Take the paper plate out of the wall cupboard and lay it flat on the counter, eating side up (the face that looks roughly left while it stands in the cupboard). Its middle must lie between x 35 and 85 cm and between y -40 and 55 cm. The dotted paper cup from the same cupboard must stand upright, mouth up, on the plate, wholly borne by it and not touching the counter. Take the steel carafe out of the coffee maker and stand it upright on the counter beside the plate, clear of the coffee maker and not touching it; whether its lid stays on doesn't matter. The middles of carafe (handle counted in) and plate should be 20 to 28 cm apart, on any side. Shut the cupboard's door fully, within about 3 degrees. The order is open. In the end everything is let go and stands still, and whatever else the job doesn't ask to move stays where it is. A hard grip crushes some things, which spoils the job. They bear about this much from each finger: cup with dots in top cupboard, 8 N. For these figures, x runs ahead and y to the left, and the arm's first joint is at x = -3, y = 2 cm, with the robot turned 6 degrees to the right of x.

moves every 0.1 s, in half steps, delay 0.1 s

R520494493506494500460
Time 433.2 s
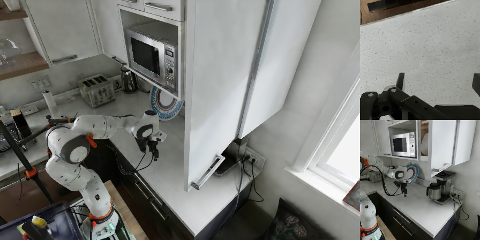C538 R455762480496600492457505590087e382652401

R539488488510488497460
R575478475520476495460
R600468468526468494460
R618460459532462494468
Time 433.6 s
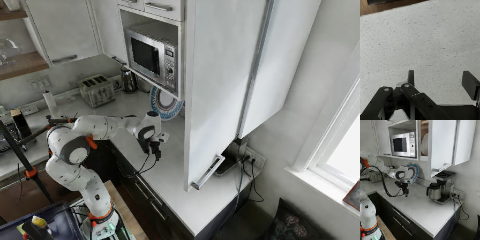C538 R461761478498600497451502587059e383652400

R624454458536458494478
R624452460536456492487
R624450464536456492500
R624452470536458492500
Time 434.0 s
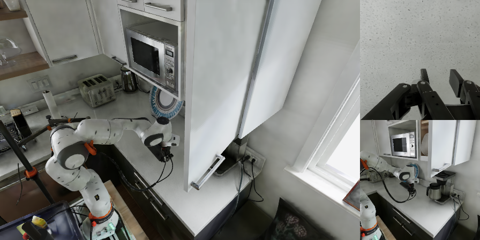C538 R478756471500599513435490575032e385652398

R627456474534458492500
R631460476534458492500
R631464476532458492500
R625466478532456494500
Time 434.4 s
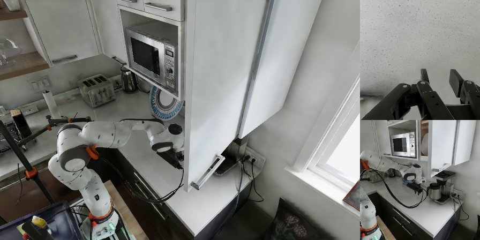C538 R495749465500595530421482558032e391652397

R623468480534456494500
R617472485538456492500
R615474487539456490500
R606482493543456487500
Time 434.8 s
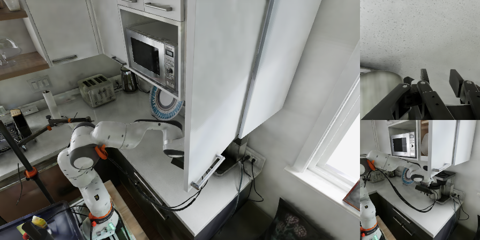C538 R511745460496589546410476537032e402653402

R600488500547456485500
R583500511553460485500
R569508518557462482500
R552516525555466483500
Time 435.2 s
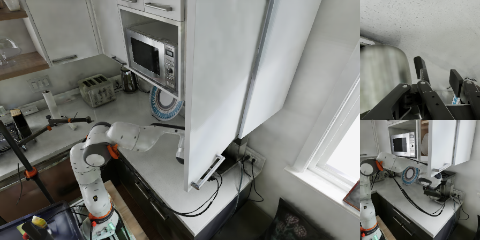C538 R522744460490575566404476513032e415657407

R538520528553470483500
R528518528549474485500
R522514529545478485500
R522508525539480488500
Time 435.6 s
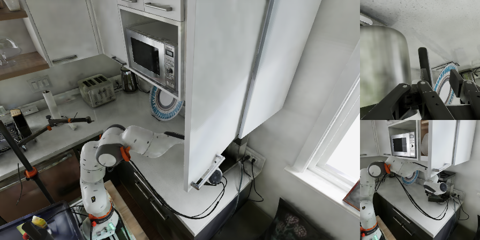C538 R525748463484557581402481494032e426662410

R519504523535484488500
R519500519529486490500
R517496515525490490500
R517492509518492493500
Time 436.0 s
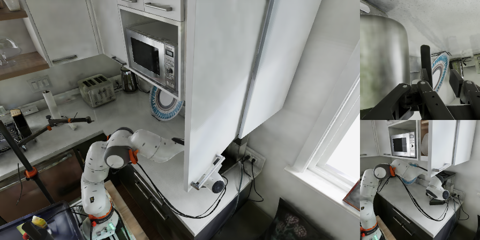C538 R526751466480544587402486484032e433666411

R514490505512496493500
R514486503508498496500
R512484503508498496500
R512484503508498496500
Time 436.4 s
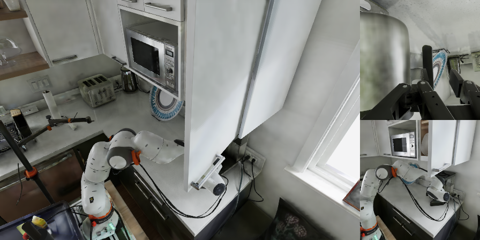C538 R526751467479541589402488482032e435668411

R510490501506498498500
R508496500
R504502500
hold
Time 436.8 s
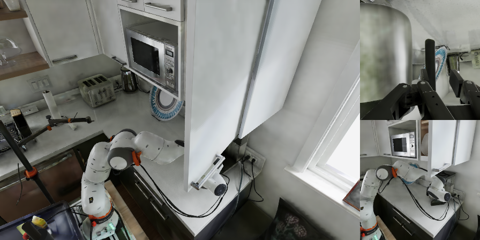C538 R528749467479539590402490481032e436668411

hold
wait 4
R497496516
R496496532
R493496551
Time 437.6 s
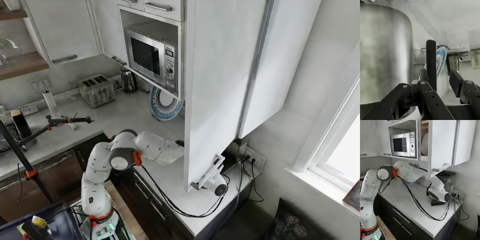C538 R528749468478538590402490481032e437669411

R490500561
R490504563
R490508561494504500500
R491508551494506500500
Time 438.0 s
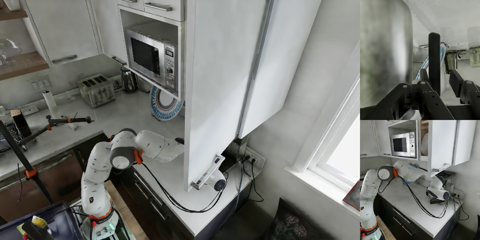C538 R526749476477537590403491478032e437669413

R491508541494506502500
R494506524494508502500
R495506510494508504500
R496506504494508504500
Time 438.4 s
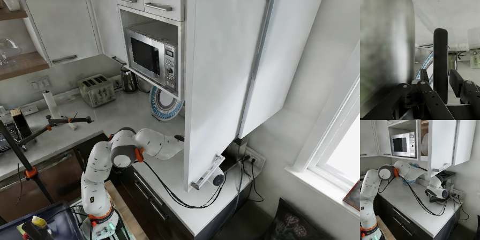C538 R526749482476537590403492477032e436669414

R496504502494508504500
R496504502494508504500
R496504502494508504500
R494502504496506502500
R492498504
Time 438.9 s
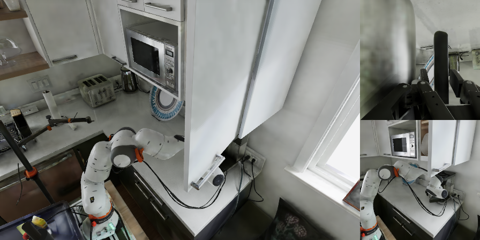C538 R526750482477539590403491479032e436669415

R494496502
R496496500
hold
R500500496
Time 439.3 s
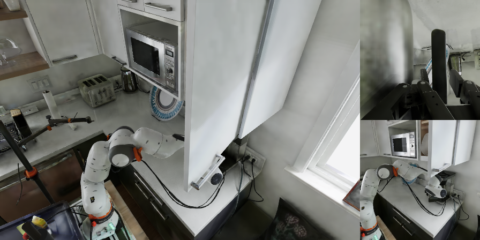C538 R525750483479539589402490481032e434668415

R502502496
hold
hold
hold
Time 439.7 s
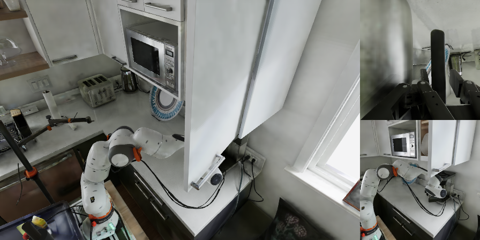C538 R525750482479539590402490481032e434667414

hold
R500502502500500500468
R502502500500500500468
R502502500500500500472
R502502500500500500479
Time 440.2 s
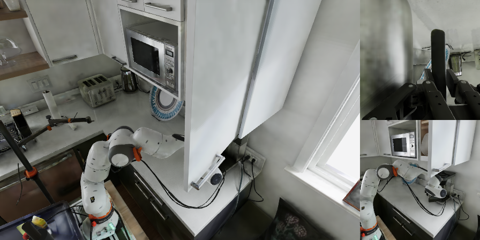C538 R525750483479539590402490481020e434667415

R502502498500500500480
R504502496500500500481
R504502496500500500481
R504502496500500500481
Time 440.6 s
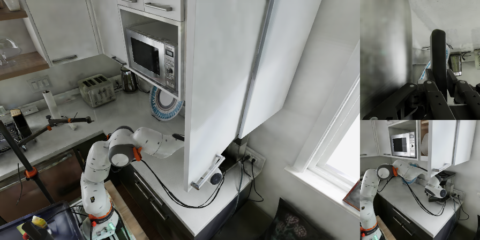C538 R525750483479539590402490481019e434667415

R504502496
R502502496
R502502496
hold
R502498498
R502494498502500498490
R502490498502500496490
R502486498
R502486498
R502486500
R500486500
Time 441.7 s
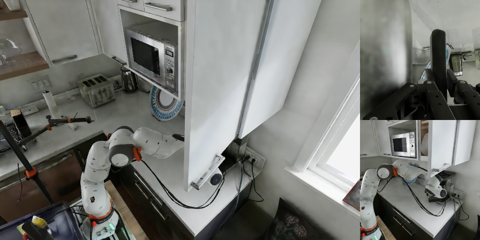C538 R525750482479539590402490482019e434667415

R500486502
R500486502
R500486502
R500486502
R500486502
R500486502
R500486502
R498486504
R498486504
R498486504
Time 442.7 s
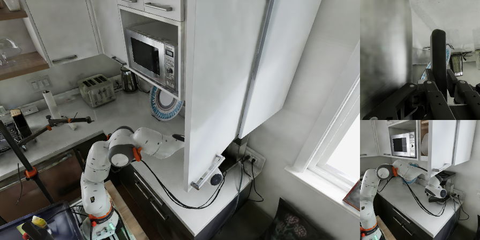C538 R525750482480539590402491482019e434667414

R496486504
R496488504
R498490502
R498496500
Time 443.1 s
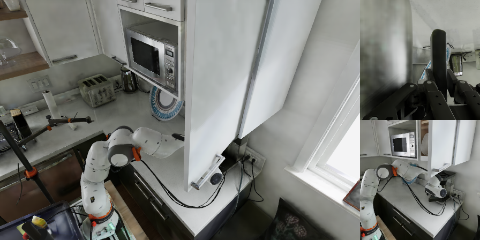C538 R525748482480539590402492482019e433667414

hold
hold
hold
hold
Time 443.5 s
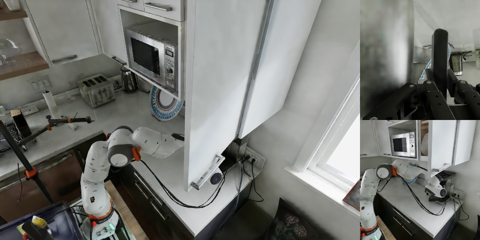C538 R525748482480539590402492482019e433667414

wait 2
R483502515
R468502532
R443500558500504498490
R425500579500506498490
R410496596500508498490
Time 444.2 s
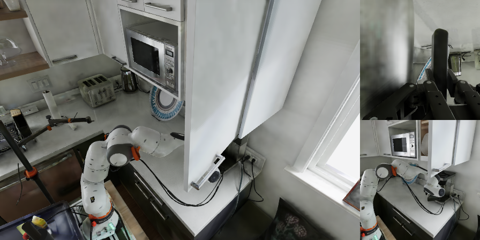C538 R520749488480539590402493481019e430665415

R402494600500510500490
R408498602502510500490
R420500599502512502490
R440506598502512502490
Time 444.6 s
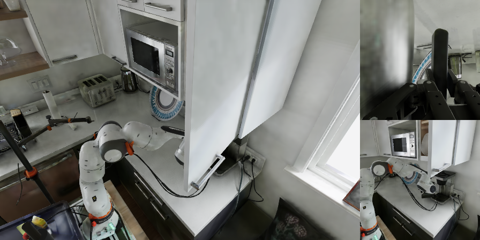C538 R506749505481540590402493483019e422661416

R458512599502512500490
R474516594502512500490
R484518589502510500490
R492528567502508500490
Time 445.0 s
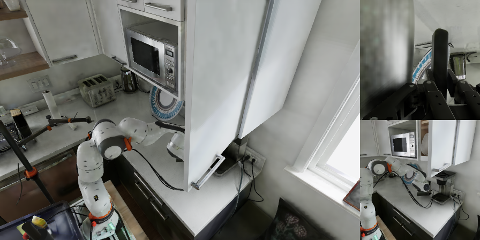C538 R499751517484540590401493486019e418660418

R503538548502506500490
R512546527502506500490
R519548517502506500490
R521534513
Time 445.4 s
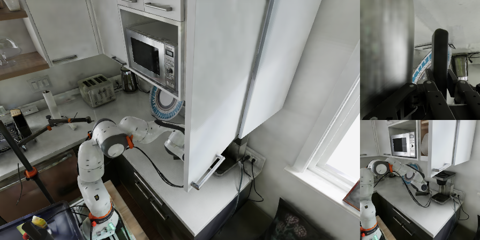C538 R496755524485540590401492487019e419661421

R519520511
R519508511
R517508511
R517508511
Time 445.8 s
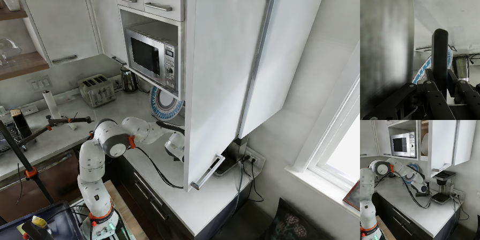C538 R497758524485540591401492487019e420662422

R517508511
R517508511
R513508509
R510506507
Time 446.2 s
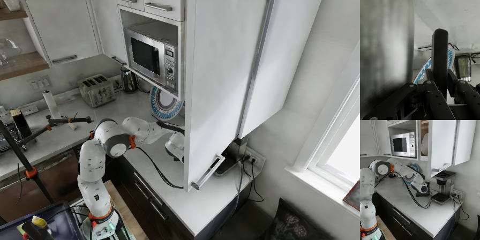C538 R498758525487539591401493489019e421662423

R506506504
R502506500
R500504498
R498504496
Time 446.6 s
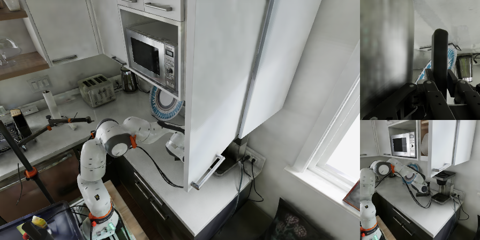C538 R499758526487539591401493489019e421663424

R498504496
R498504496
R498504496
R498504496
R498504498
R496504498
R496504498
R496504498
R498502492500506500514
R497502488500510500509
R498498468500516500509
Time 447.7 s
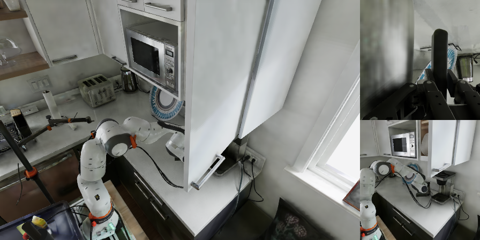C538 R499758525488539591401493490023e421662423

R497498448498520500500
R491496418498516500500
R485494395498510500500
R470474376498506502500
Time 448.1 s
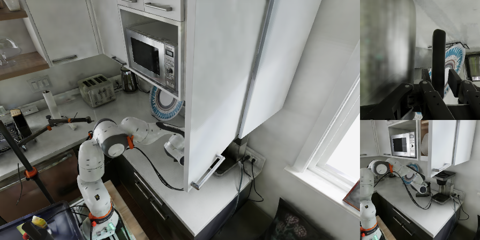C538 R502757520495539592400494498028e418660420

R454456367
R422420373498500502500
R398392382496502504500
R397364394496504506500
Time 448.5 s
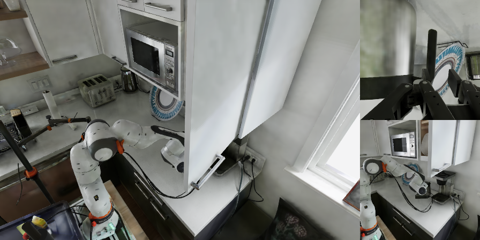C538 R501750503499539592400495501028e409656411

R404346402494508506500
R436340410492512506500
R465340416492518506500
R487344427490520507500
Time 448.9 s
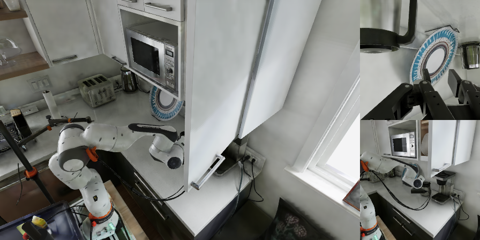C538 R492724491502539592400495504028e388652396

R502350434491520509500
R511350445491520509500
R515348453491520509500
R516346461493520508500
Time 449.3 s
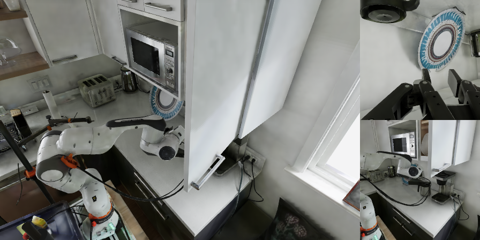C538 R493697482511539592401495514028e373654388

R514346467493520508500
R510346473493518508500
R509346477493516508500
R507346480493516508500
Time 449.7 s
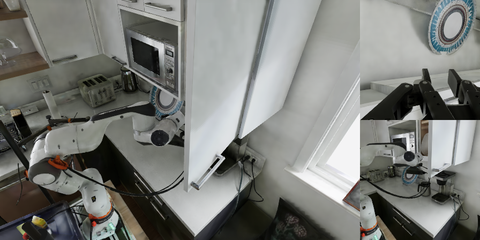C538 R495669476520538590403495524028e367656386

R509344481495516510500
R511346485495516510500
R515348487495516510500
R522360493493516510500
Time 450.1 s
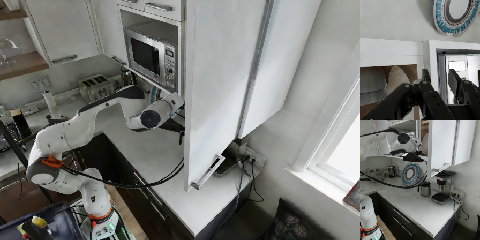C538 R494641473527535590405494531028e367656386

R530372500491514511500
R539392510491512511500
R547406517491510511500
R552428523491508509500
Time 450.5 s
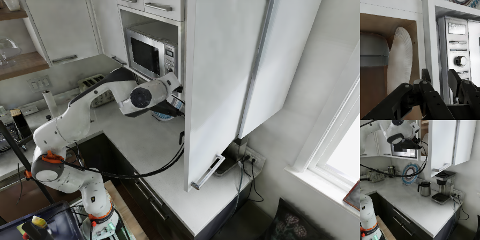C538 R494618471532534589407493536028e371654389

R554442527489506509500
R550460525489504509500
R546472523489504509500
R537490516491504509500
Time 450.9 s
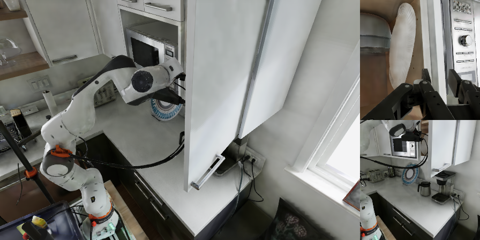C538 R497606474532534588407493537028e379653393

R531506508491504509500
R524516502491504511500
R522520501491504511500
R520522499491504509500
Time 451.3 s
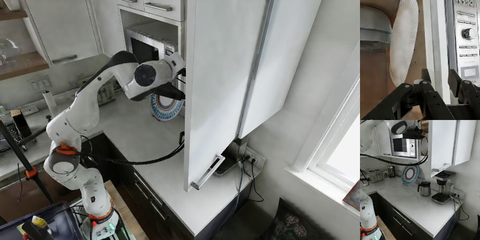C538 R499603476532534588407493537028e384652395

R520522499491504509500
R518518499492504506500
R512512501496504504500
R506506504
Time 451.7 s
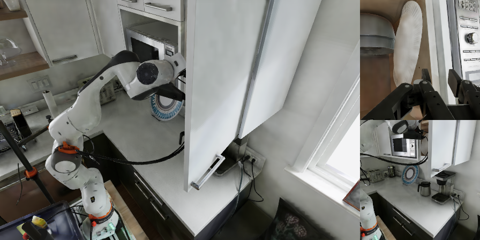C538 R501605475532538586408491538028e386652396

R498502504
R496498502
R496498500
hold
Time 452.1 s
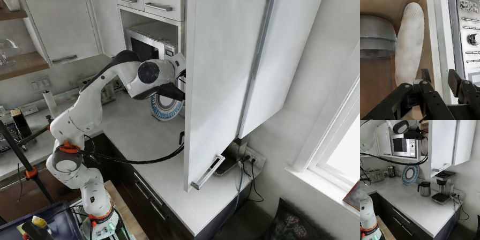C538 R502606476533539586408491539028e386652397

hold
hold
R502504502500508500512
R506506506500516500512
R513508511500530500509
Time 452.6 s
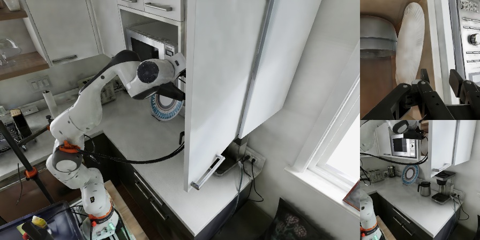C538 R502606476534540585409491541036e386652397

R515514517502538500500
R515520517502544500500
R515524515502546500500
R519528515502546500500
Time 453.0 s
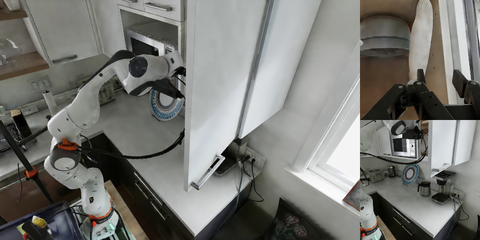C538 R506606479550540577418491557040e382652398

R523532515502544498500
R533536522502534498500
R540540530500522500500
R540536526500512500500
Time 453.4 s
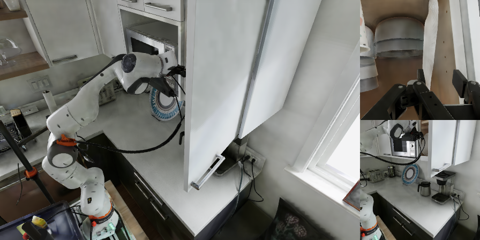C538 R510609484565540565432492573040e378652402

R539530522502508500500
R531518512
R518512507
R508506501
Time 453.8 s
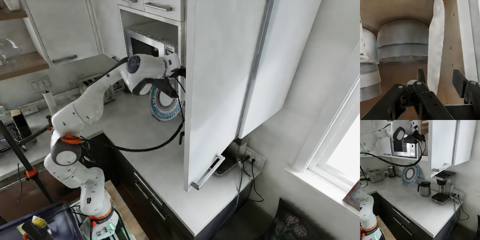C538 R514613487566540563434491575040e380652403

R504502500
hold
hold
R502504500
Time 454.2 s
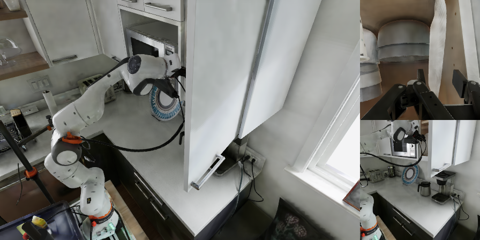C538 R514613487567539563434491575040e380652403

R502506500
R500504500
hold
hold
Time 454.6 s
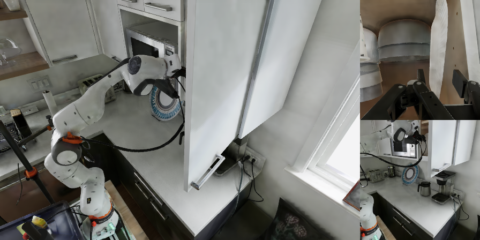C538 R515613487567539563435491575040e380652403

hold
hold
R498500498500500500460
R498500498500500500460
R498502498500500500464
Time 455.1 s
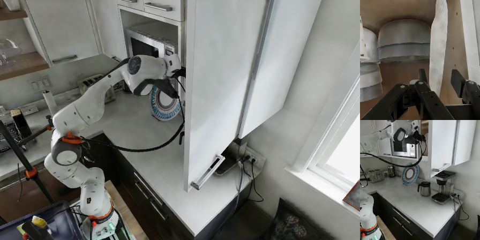C538 R515613487567539563435491575032e380652403

R500502498500500500473
R500502498500500500483
R500500500500498500492
hold
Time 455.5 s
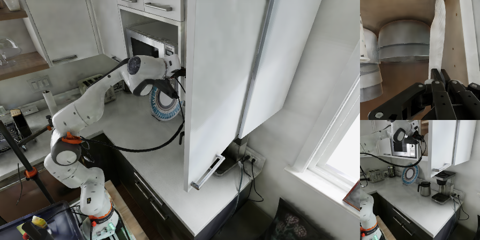C538 R515613487567539563435491575002e380652403

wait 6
R489492491
R479484479
R470480474
R462480474
R467486486
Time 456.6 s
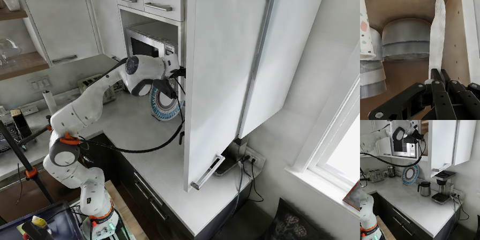C538 R513611484568538562436491576002e379652402

R476496496
R486502503
R490506507
R492506506
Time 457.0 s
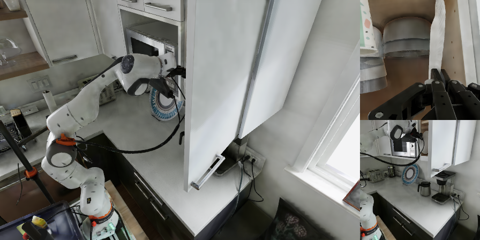C538 R511609481568538562436491576002e377653402

R492506506
R492504504
R494502502
hold
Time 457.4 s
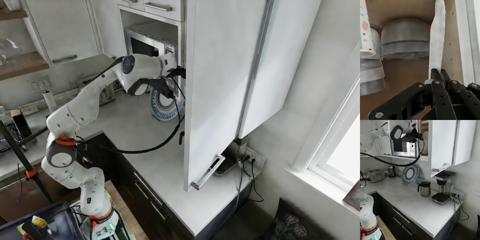C538 R510610482567539563434491575002e377653401

hold
hold
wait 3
R485498485498500500498
R472496470496500502498
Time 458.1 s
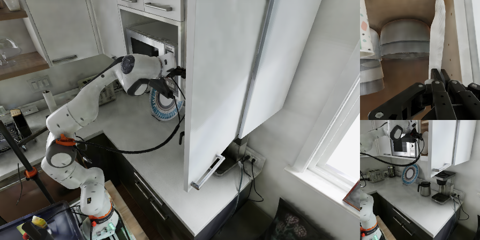C538 R510610482567539564434491575002e376653401

R444492441494500504498
R423488421494500504498
R404486400492500506498
R391488389492500506498
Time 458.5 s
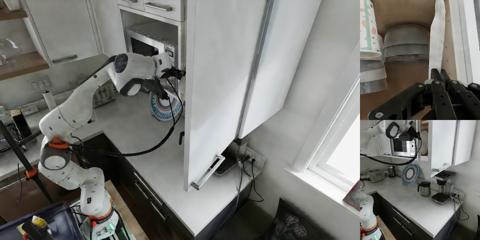C538 R503608474565542563434492575002e371654398

R387494385491498509498
R386500383489498509498
R400544402485494517498
R415586417484492525498
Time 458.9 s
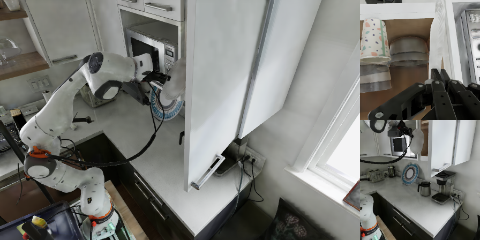C538 R482607454561549562432491573002e359658392

R451636459482488531498
R483666489480488533498
R505682516480486535498
R514688525480486535498
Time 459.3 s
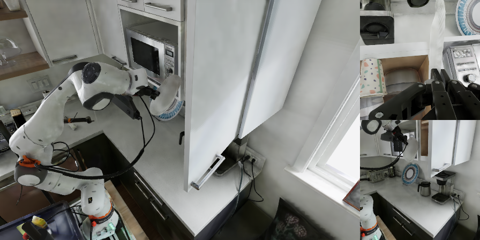C538 R474624450547562563428485568002e353661387

R512686531484490535498
R510682531486492535498
R506678538490496535498
R503674544494498536498
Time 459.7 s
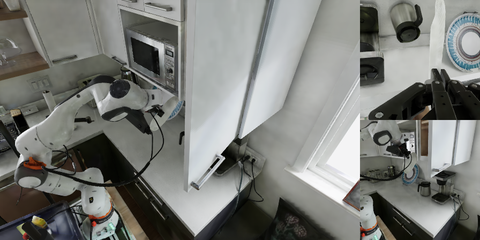C538 R475653455528574562426476563002e354661386

R501670552498504536498
R504666558502508536498
R504664566506514536498
R502662572506518536498
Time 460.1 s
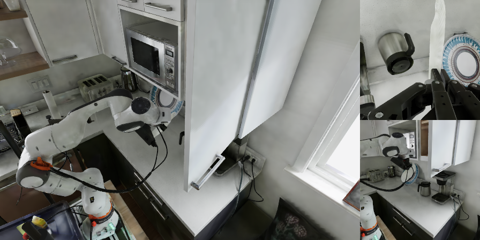C538 R473680463510578562430462561002e356660385

R501662576506522536498
R501660578506524538498
R501660578506524538498
R501660578506526538498
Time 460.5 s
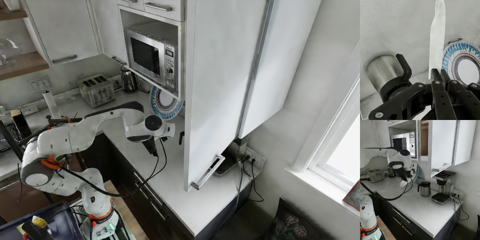C538 R470705474498576565442446561002e360658386

R503660576506524538498
R505660576506524540498
R507654574508520538498
R510650569510514537498
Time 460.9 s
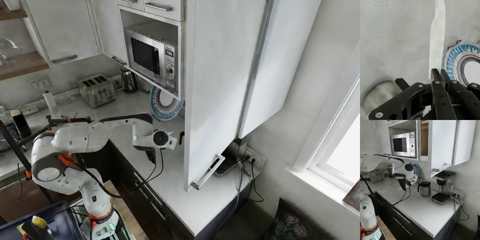C538 R467728485488570570460432561002e370655389

R514644563514508535498
R520640559518504533498
R525630551520502531498
R523622549520498531498
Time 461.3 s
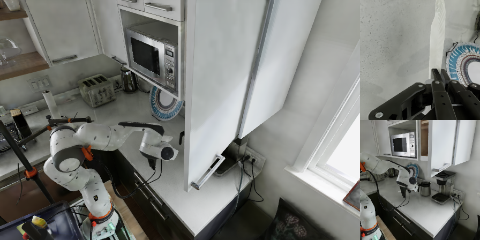C538 R465749494478559578476420554002e386652397

R523602541518498525498
R526588536513498519498
R528568526507498512498
R525554518500498506498
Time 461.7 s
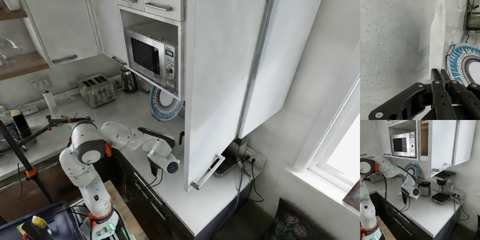C538 R465764499471548583486412546002e402653407

R523532515
R519516511
R517506509
R514502507
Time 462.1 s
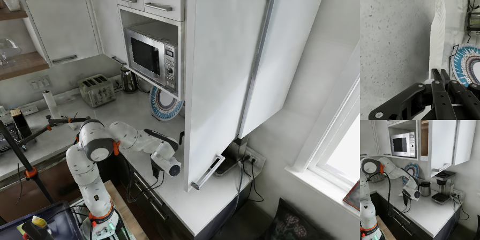C538 R466769500469547583486412545002e407655411

R512502507
R512504507
R510504505
R508506503
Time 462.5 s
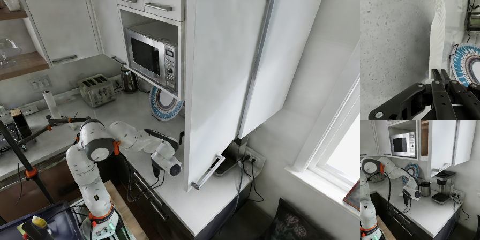C538 R467769501470547583486412545002e408655411

R504504502
hold
hold
hold
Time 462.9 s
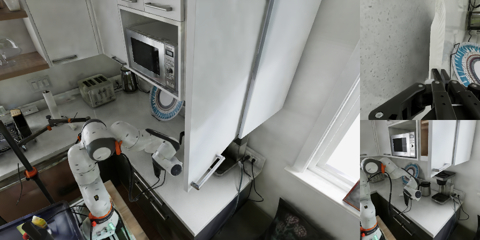C538 R468770501469547583486412545002e409655412

hold
hold
hold
hold
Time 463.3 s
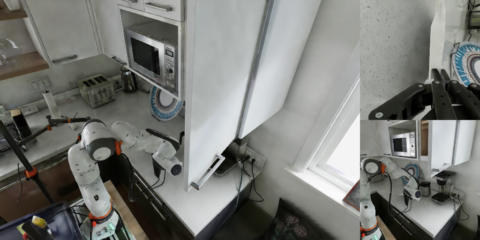C538 R468770501469547583487412546002e409655412

hold
hold
hold
hold
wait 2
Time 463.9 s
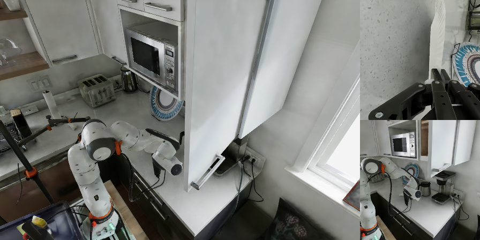C538 R468770501469547582487412546002e409655412

hold
hold
hold
hold
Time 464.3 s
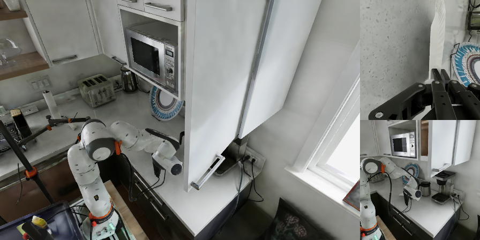C538 R468769501469547582487412546002e409655412

hold
R498506500500500500540
R498508500500500500540
R498512502500500500540
R498514502500500500540
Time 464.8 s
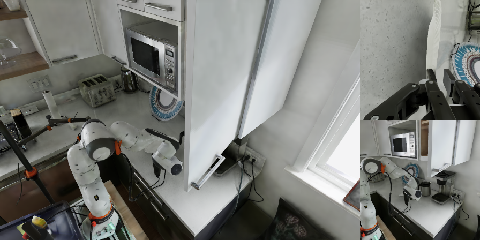C538 R468769501469547582487412546019e409655412

R498518504500500500540
R498520504500500500540
R502516496502500500540
R505514490502500500536
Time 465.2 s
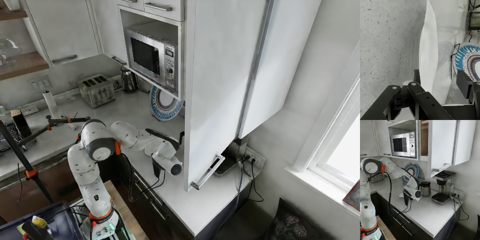C538 R467770501469548582487412546055e409655412

R516504465502500500527
R524496442502500498518
R530466428501502492509
R533434424501504486500
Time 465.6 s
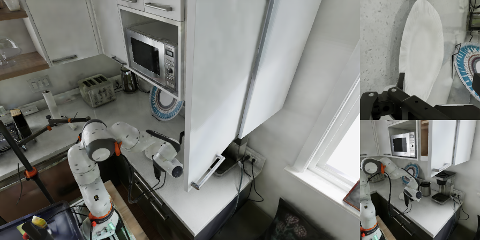C538 R469770496469548582488412546087e408655411

R526386436502504472500
R517348451502506462500
R519326459499510452500
R528322460497514446500
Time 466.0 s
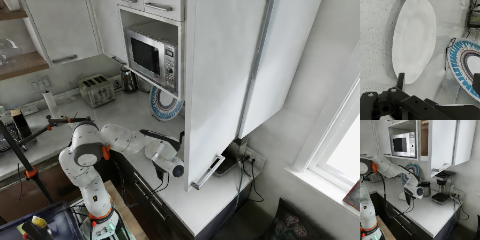C538 R475755488475551583477414546087e398653402

R542330459496516440500
R556340458496516436500
R567350458494516432500
R578356459492516432500
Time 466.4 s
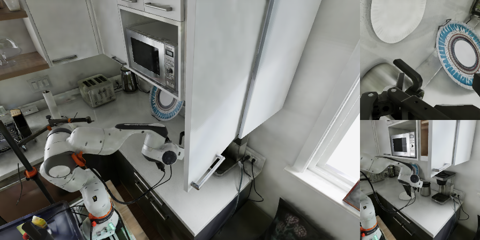C538 R482727483497555584456424548087e378653390

R584356461492514432500
R588354460490514435500
R589354456488514437500
R591354452486514437500
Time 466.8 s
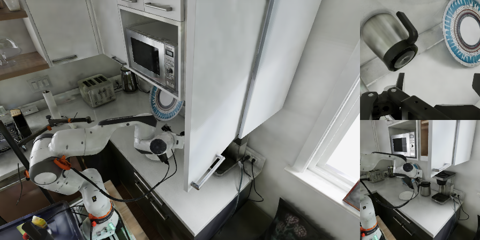C538 R493704476521554581440442554087e367656386

R589354448484516441500
R587354444484516443500
R584354441483518447500
R582352439483518449500
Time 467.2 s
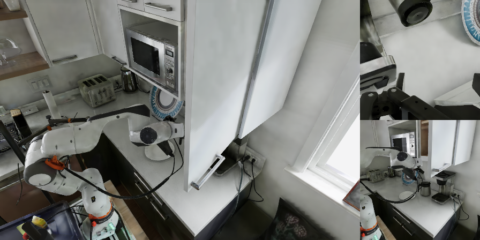C538 R503680467543549576432462563087e362657386

R580354437481520451500
R580356437481520455500
R577366445481520459500
R577374451482518463500
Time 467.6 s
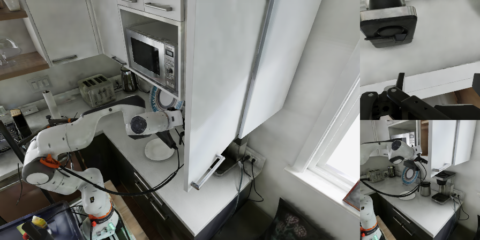C538 R512657456561542567433481572087e361657387

R578390469484516469500
R579402481486512475500
R578420503489508483500
R577432517491506489500
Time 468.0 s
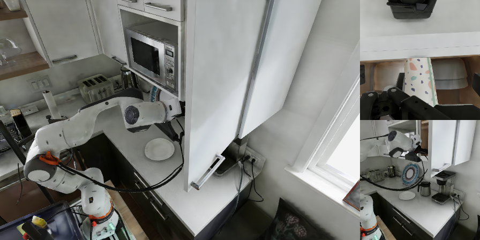C538 R518640450571535561437495577087e363656390

R570448526492504493500
R564460528494504496500
R552476523494502498500
R541488515
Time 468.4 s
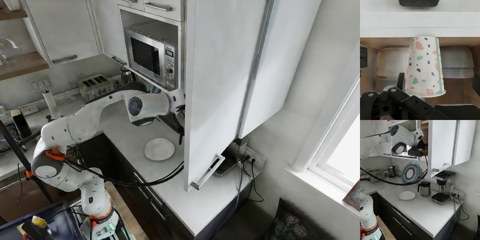C538 R524632451573534559438498578087e369654392

R533498512
R527502510
R523504511
R521504511
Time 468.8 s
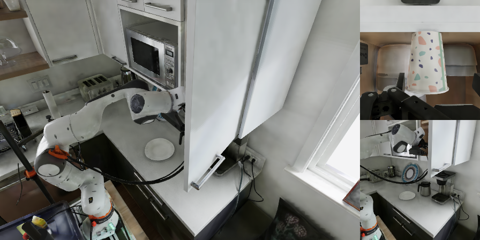C538 R526630452574534558438499579087e371654394

R519504509
R514504507
R508500503
R502498500
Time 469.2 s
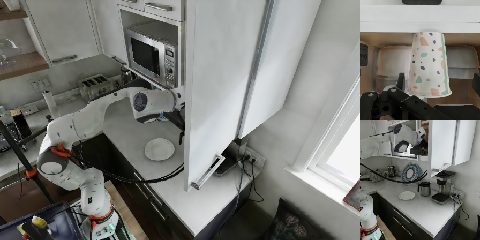C538 R528631453574535558438500579087e373653395

hold
R496498498
R496500498
R496502498
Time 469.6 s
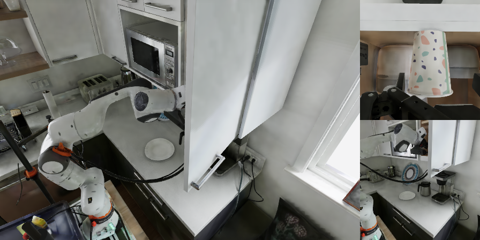C538 R529630453574535558438500579087e374653396

R496502498
R496502498
R496502498
R496502498
R496502498
R511508509
R525514518
R544518533
R563520546
R573510554
R580500557
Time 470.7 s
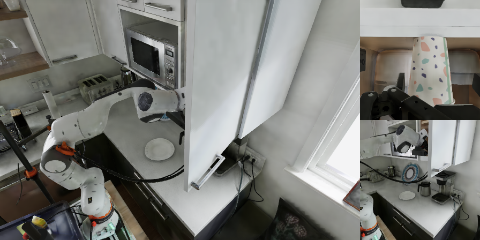C538 R532634456573537558438500578087e377653397

R578490555504502496500
R573486554504502496500
R563484546504502496500
R555482541504502496500
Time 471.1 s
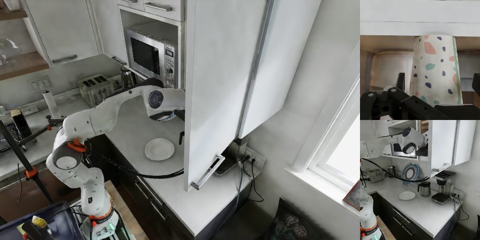C538 R540636462572537558437500578087e386652400

R540482530506504496500
R527484522506504496500
R519486517506504498500
R515486515506504498500
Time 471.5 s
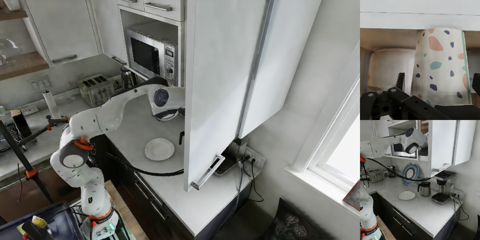C538 R545635465573537558437501578087e390652402

R513486515506504498500
R513488515506504498500
R513492513
R511496509
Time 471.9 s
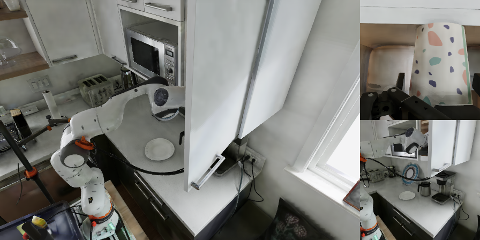C538 R545634466574535558438501578087e391652402

R506498504
hold
hold
R498500496
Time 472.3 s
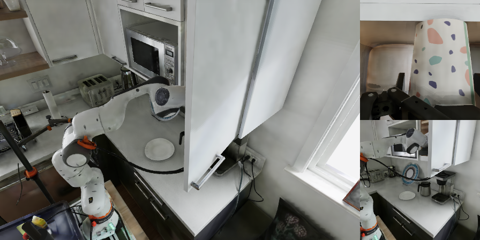C538 R547634467574534558439500579087e392652402

hold
R498502496
R498502496
R498502498
R498502498
R498502498
R498502496
R498494496498500500493
R498488496498500500493
R494478496500498502495
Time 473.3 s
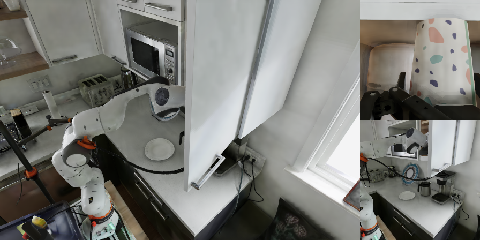C538 R547633467574534557439500579082e392652402

R492468497
R492468497
R492468497
R494480498
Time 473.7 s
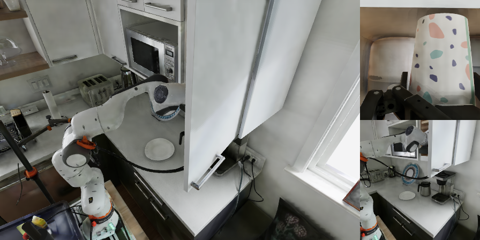C538 R546629466575533558439500579079e392652402

R498490498
hold
hold
hold
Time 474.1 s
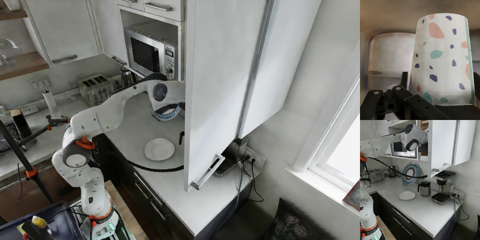C538 R545627466575533558439500579079e392652402

hold
hold
hold
hold
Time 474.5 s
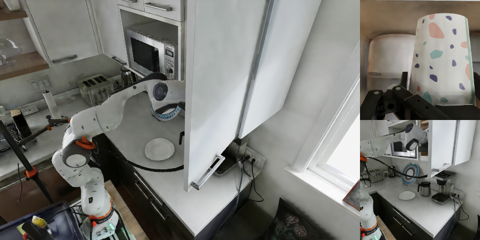C538 R545627466574535558438499579079e393652402

hold
hold
hold
hold
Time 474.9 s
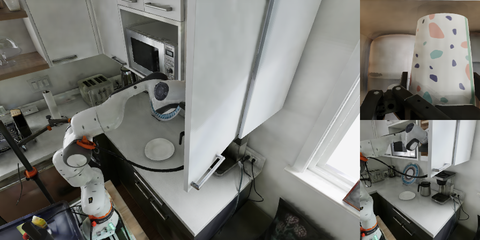C538 R546627465573535558438499579079e393652402

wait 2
R481498489
R464498476500498498500
R433498454498494500500
R404500434498490500500
R375526430498480500500
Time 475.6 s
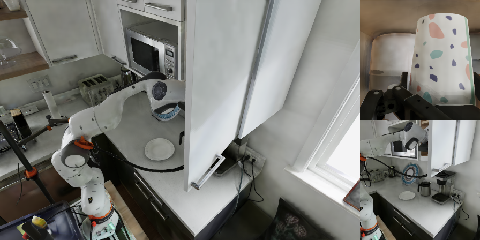C538 R543626463573535558438499578079e390652401

R356550435500470498500
R358596477500458498500
R367630516502448496500
R383656549502442496500
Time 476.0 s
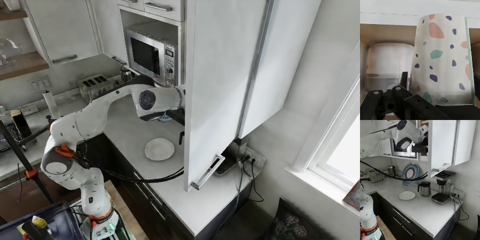C538 R527630455565537566428500570079e378653394

R394668565504440496500
R402668570504440496500
R402664570504442496500
R402656572506444496500
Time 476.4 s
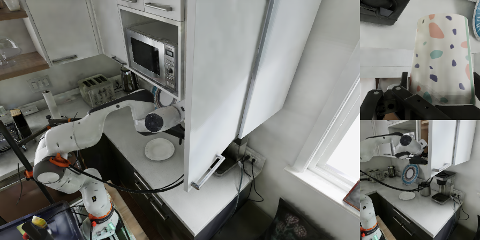C538 R513654464543539581412500547079e372655386

R402650572508446496500
R402646574508450496500
R405644576508452496500
R407642578510456495500
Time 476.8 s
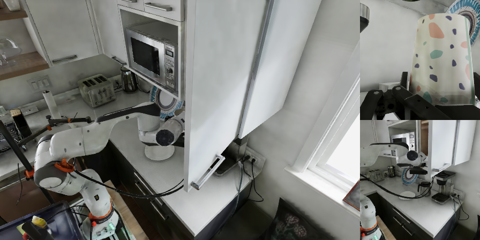C538 R501677476519541589402499522079e375655382

R411642582510460495500
R413642584510464497500
R415642587508466498500
R415640587508470498500
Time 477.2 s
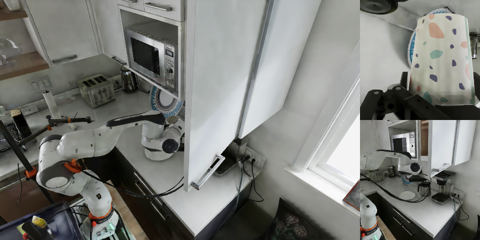C538 R488698488501540591400499501079e379654382

R417638589508472498500
R419638589508474498500
R419640589508476496500
R421640589506476496500
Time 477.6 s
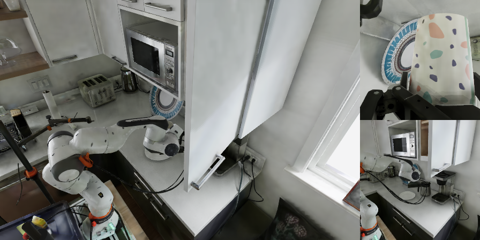C538 R476718501486540591401498486079e387653388

R421642589506478496500
R429640583506480496500
R435640576504482496500
R452636559504486496500
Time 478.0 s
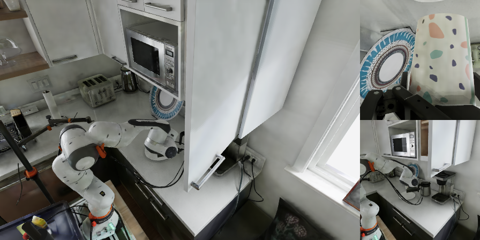C538 R463740516474539588404498472079e397652401

R467630548504492496500
R484614535506496496500
R494602526506500496500
R499584518504502494500
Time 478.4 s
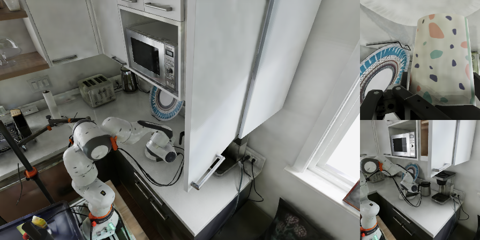C538 R458756521469539587405497468079e404654412

R501572514504502494500
R501556510504502494500
R500546508504502494500
R500530506504502494500
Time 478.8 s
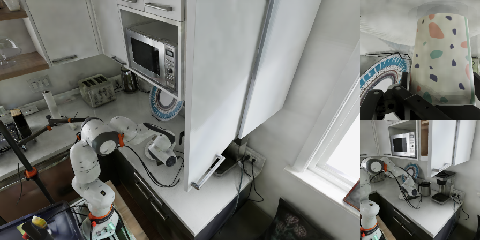C538 R458767522469539587405496468079e408657420

R500518504504502494500
R500508502504504494500
R500504502504504494500
R500504500504504494500
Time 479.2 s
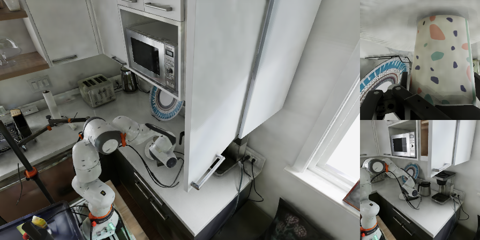C538 R459769523469539587406496467079e410658422

R498504500504504494500
R496506498504502494500
R494508496
R494508496
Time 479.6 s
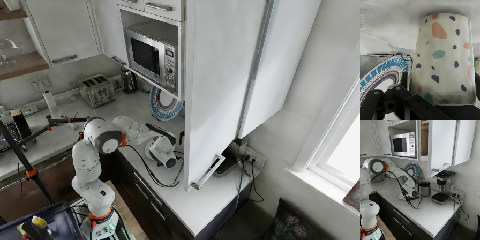C538 R459769523470537588405499468079e410658422

R496506496
R500502496
hold
hold
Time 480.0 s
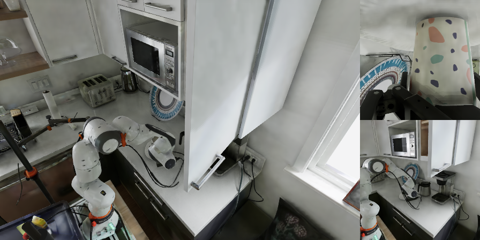C538 R458770523470537588405500468079e410658422

hold
hold
hold
hold
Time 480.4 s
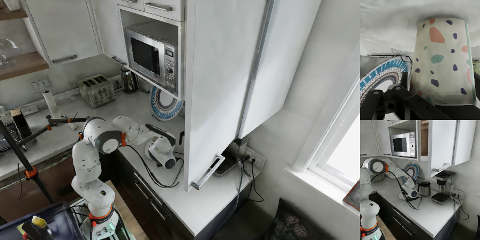C538 R459770523471538588405500469079e410658422

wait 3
R498498500500500500507
R498498500500500500508
R498500500498500500505
hold
hold
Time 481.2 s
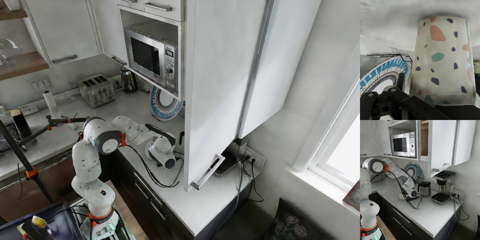C538 R459770523471538588405501469087e410658422

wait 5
R505498486
R508498471
R517496445
R525494422
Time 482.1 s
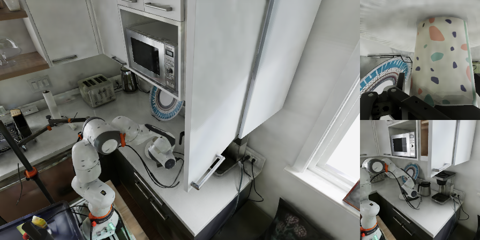C538 R459770521471539588405501469087e409657421

R530480406
R530466400504502504500
R523420412502506504500
R515380425500510504500
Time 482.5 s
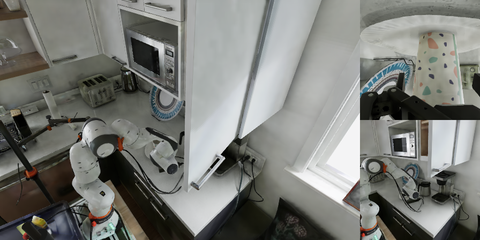C538 R465769509473541587404501470087e408656415

R513346427498516504500
R517330421496520502500
R526340398494526500500
R531354380494528500500
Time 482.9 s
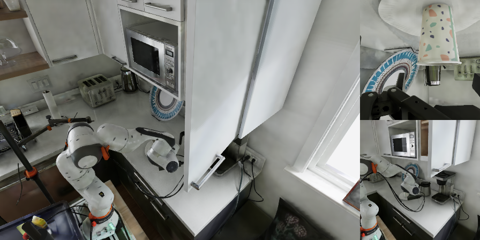C538 R469750499479542588403499478087e397653398

R536374366492530500500
R539390359492530500500
R541398357490532501500
R541402359490534501500
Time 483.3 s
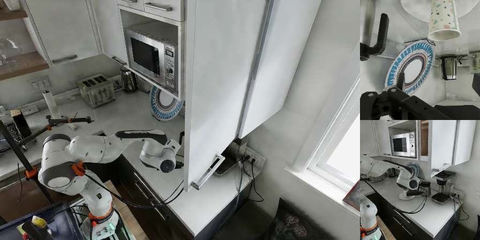C538 R477729480493545589400499493087e379655381

R535402360490538501500
R529400360490542501500
R521396360490548503500
R515394361492552502500
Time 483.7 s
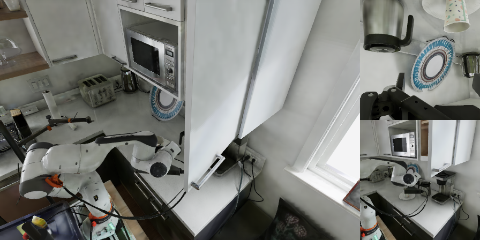C538 R484714459511549587401500513087e362661375

R509394361492556502500
R505396361492558502500
R499396362492562502500
R497396362494566502500
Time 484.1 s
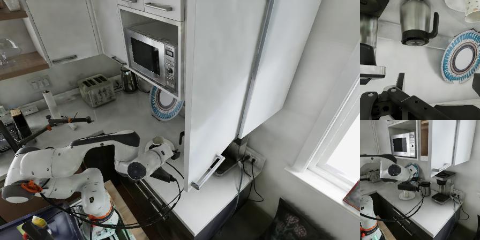C538 R486696438535550579409500541087e344669377

R495394362494568504500
R494394364494570504500
R494396364494572504500
R494398366496572504500
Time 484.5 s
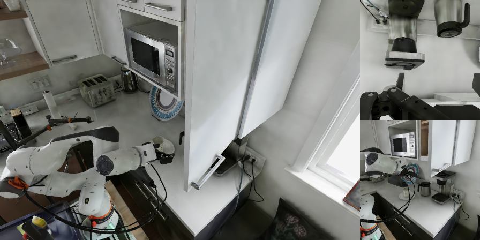C538 R484677415563549560431501573087e330678390

R496402368496572506500
R496406370497570508500
R500412378497566508500
R503418386497562508500
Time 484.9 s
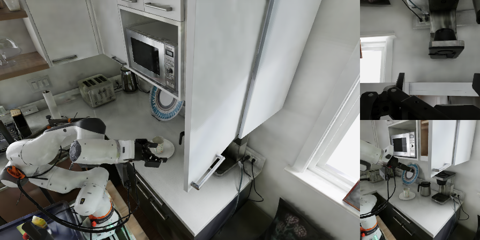C538 R482663398579548538457500590087e325681402

R506428397499554508500
R508436405499550508500
R515448417499542510500
R517456425499538510500
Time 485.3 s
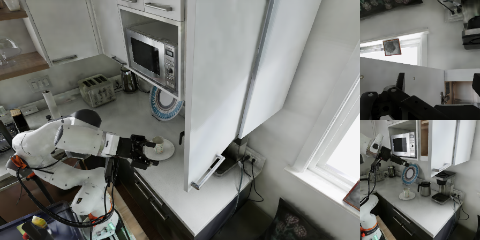C538 R479651384587548516482500598087e327681414

R520466439499530510500
R521474447499524510500
R522486461499516510500
R522496473499512510500
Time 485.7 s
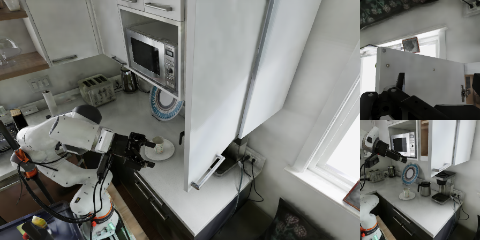C538 R478645377588548504496499600087e330679419

R523502481499508510500
R521504483497506510500
R519504483497506510500
R519504483497506508500
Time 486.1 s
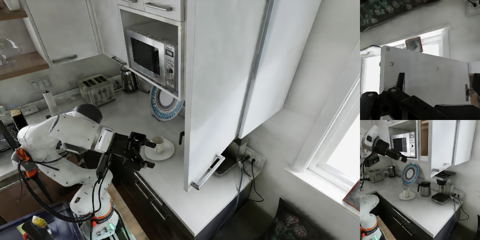C538 R479644376588548503498499600087e331678419

R517504487499504508500
R511504491498502506500
R506502496
hold
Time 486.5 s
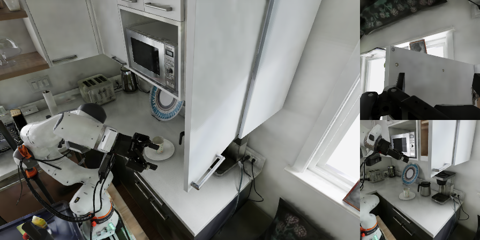C538 R482645374586551500500500600087e334675420

R494500504
R492502504
R492502504
R494502502
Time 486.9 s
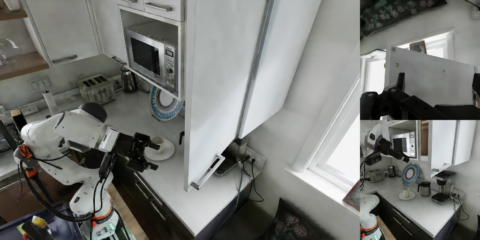C538 R482644374586552500500500600087e335674420

R494502502
R494502502
R496504500
R498504500
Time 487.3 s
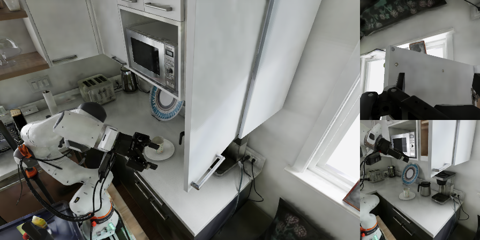C538 R481644374586551500500501600087e335675420

R498506500
R500506500
R500506500
hold
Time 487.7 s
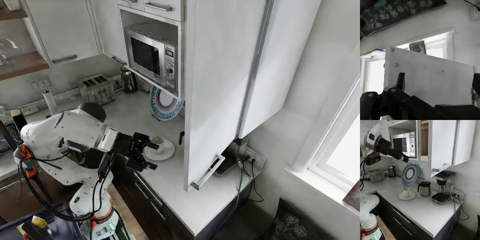C538 R481645374586551500500500600087e334675420

hold
hold
hold
R515494483500498498460
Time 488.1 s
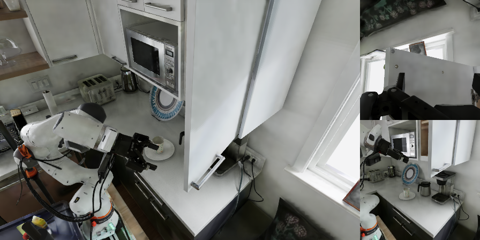C538 R481645374586552500500500600087e334675420

R528492466500498498460
R554488435500496496460
R579482411500492494460
R599476392498490492460
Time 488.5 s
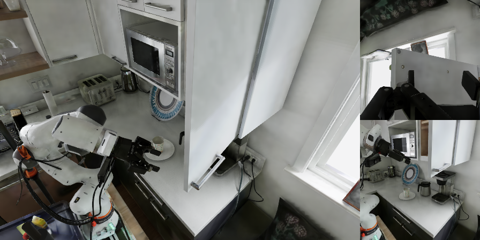C538 R483645369586551500500499600059e336673418

R613470383498488492460
R623466382498486492460
R627462386498484492465
R629462422498476492474
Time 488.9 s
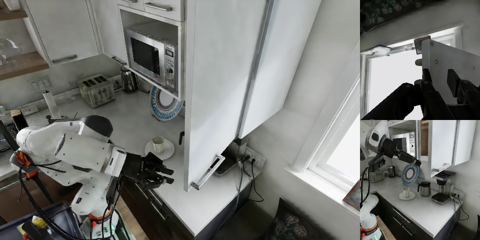C538 R495645352587548504496499600021e345665406

R629464454498466492484
R610466495498462494493
R588470525498460496500
R533470550498468496500
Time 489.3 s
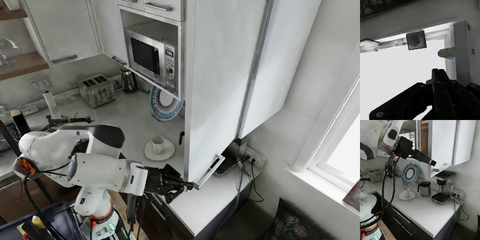C538 R510644345587547516483498599000e357658394

R486470565498476496500
R441472588498478496500
R415476616498476496500
R400486636498476498500
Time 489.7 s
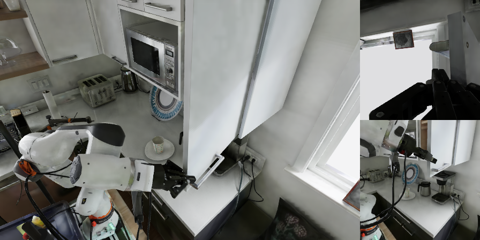C538 R509642351585547524473499596000e358658391

R395494651500476500500
R400498659500480502500
R406502658500482502500
R418506657500484502500
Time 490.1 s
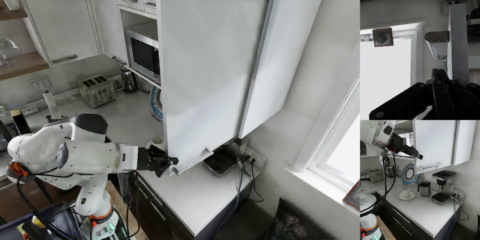C538 R495639369582547533462501593000e345664394

R428508657500484504500
R440510658500484504500
R450510657500484504500
R460510659500482504500
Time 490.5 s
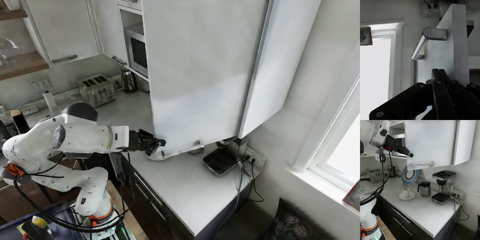C538 R484639391579548539455501589000e335671396

R464506661502480504500
R472504664504480504500
R480502668504480504500
R493500669504480504500
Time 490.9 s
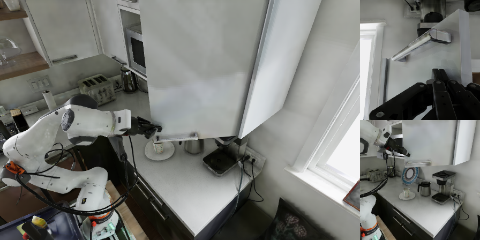C538 R479641413574550544447503585000e331675397

R504496668506480502500
R518494665506480502500
R532492664506482502500
R546492661506482502500
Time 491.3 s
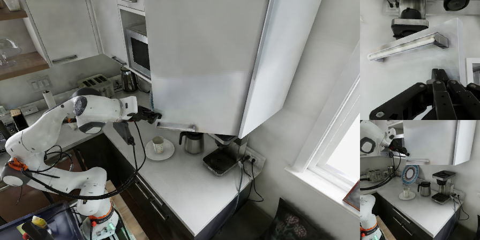C538 R477642437569552551439503580000e332674397

R558488663504482504500
R568484660504480504500
R578480659506480504500
R586478651506480504500
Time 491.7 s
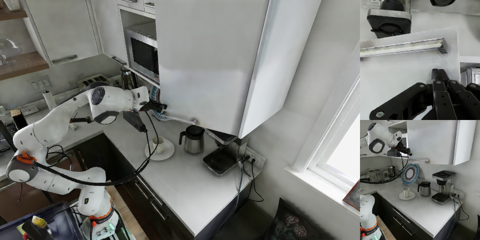C538 R483643458564553556433503574000e340668397

R589478645506482504500
R586478629506484504500
R581478617506486504500
R574476600506486504500
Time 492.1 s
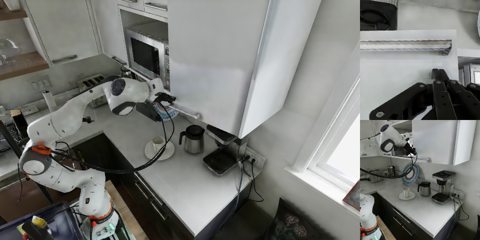C538 R493644475559554560427503569000e353660398

R567476586506488502500
R557476571506490502500
R548478561506492500500
R535478546506494500500
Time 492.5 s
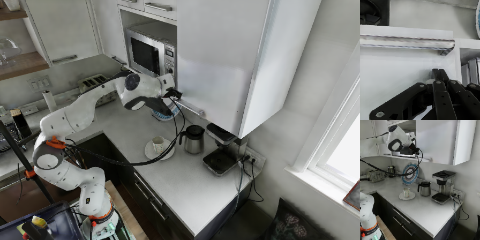C538 R501643485555555563424501565000e364655401

R524480533506494498500
R516480525504496498500
R511482519
R509484517
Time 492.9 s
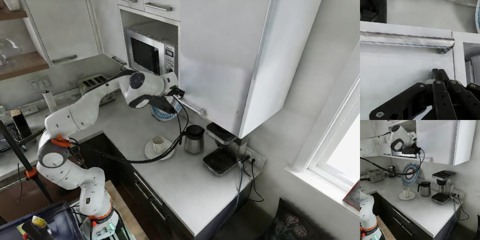C538 R504643488554555564423501564000e368654402

R509486517
R509490515
R509492513
R507496510
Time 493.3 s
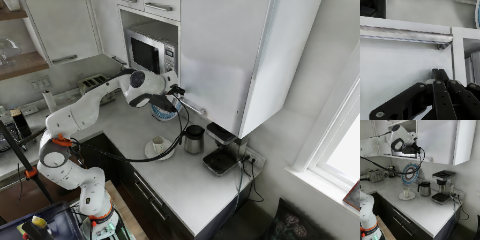C538 R504641489554554564423501564000e369654402

R506496508
R506496508
R506496508
R506496508
R506496508
R506496508
R506496508
R506496508
R506496508
R485498491504498500540
R466502474504498500540
R447506453502498500540
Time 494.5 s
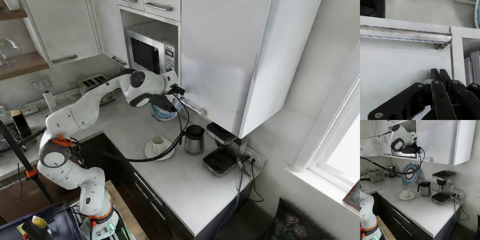C538 R504641489554554565423500564008e368654402

R430516434500500500540
R419522429500498500540
R414526431500498502540
R424528441500498502540
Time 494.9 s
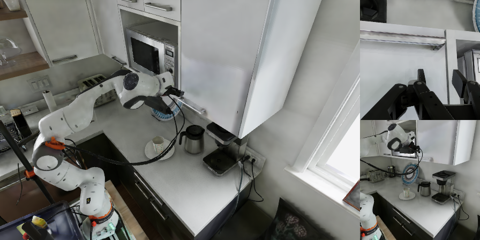C538 R498639483555552565423500564044e363656399

R435530450498498502538
R454528465498496502529
R466528476498496502521
R477524483498496502511
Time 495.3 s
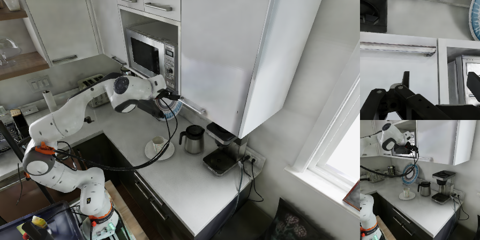C538 R491640478555552565424501565080e356659396

R481522485
R481520487
R481518487
R483516489
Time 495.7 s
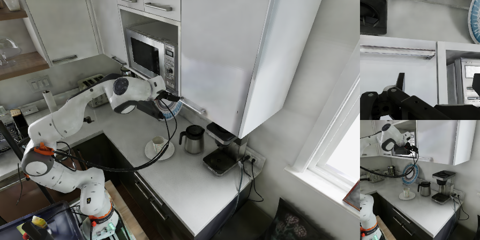C538 R491641477555553565423501564087e354659396

R485510491
R492506495
R496502498
hold
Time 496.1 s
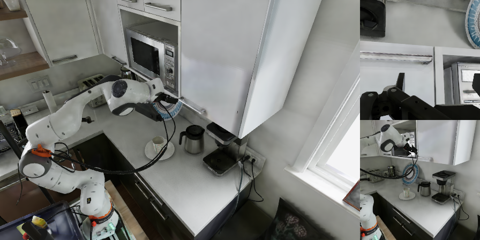C538 R489643476554553565423501563087e353660395

R504500502
R504498502
R504498502
R504498502
R504498502
R504498502
R504498502
R504498502
R504496502
R502496502
R502494502
R502494502
R502496502
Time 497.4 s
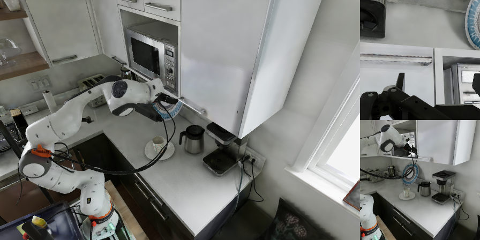C538 R489643476554553565422500563087e353660395

hold
hold
hold
hold
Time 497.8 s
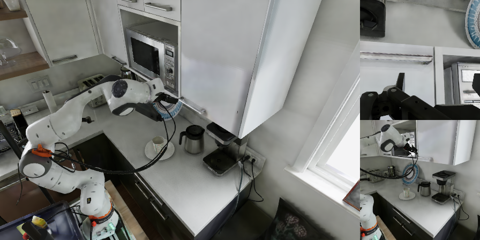C538 R489643476554553565422500563087e353660395

hold
hold
hold
hold
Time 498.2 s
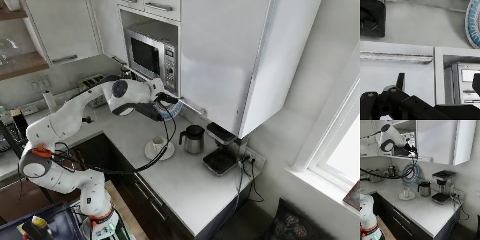C538 R489643476554553565422500563087e353660395

hold
hold
hold
hold
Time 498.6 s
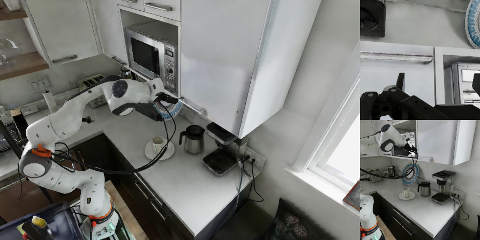C538 R489643476554553565422500563087e353660395

hold
hold
hold
hold
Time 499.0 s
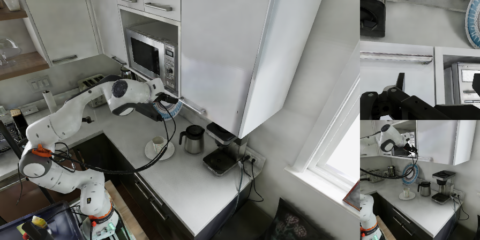C538 R489643476554553565422500563087e353660395

done
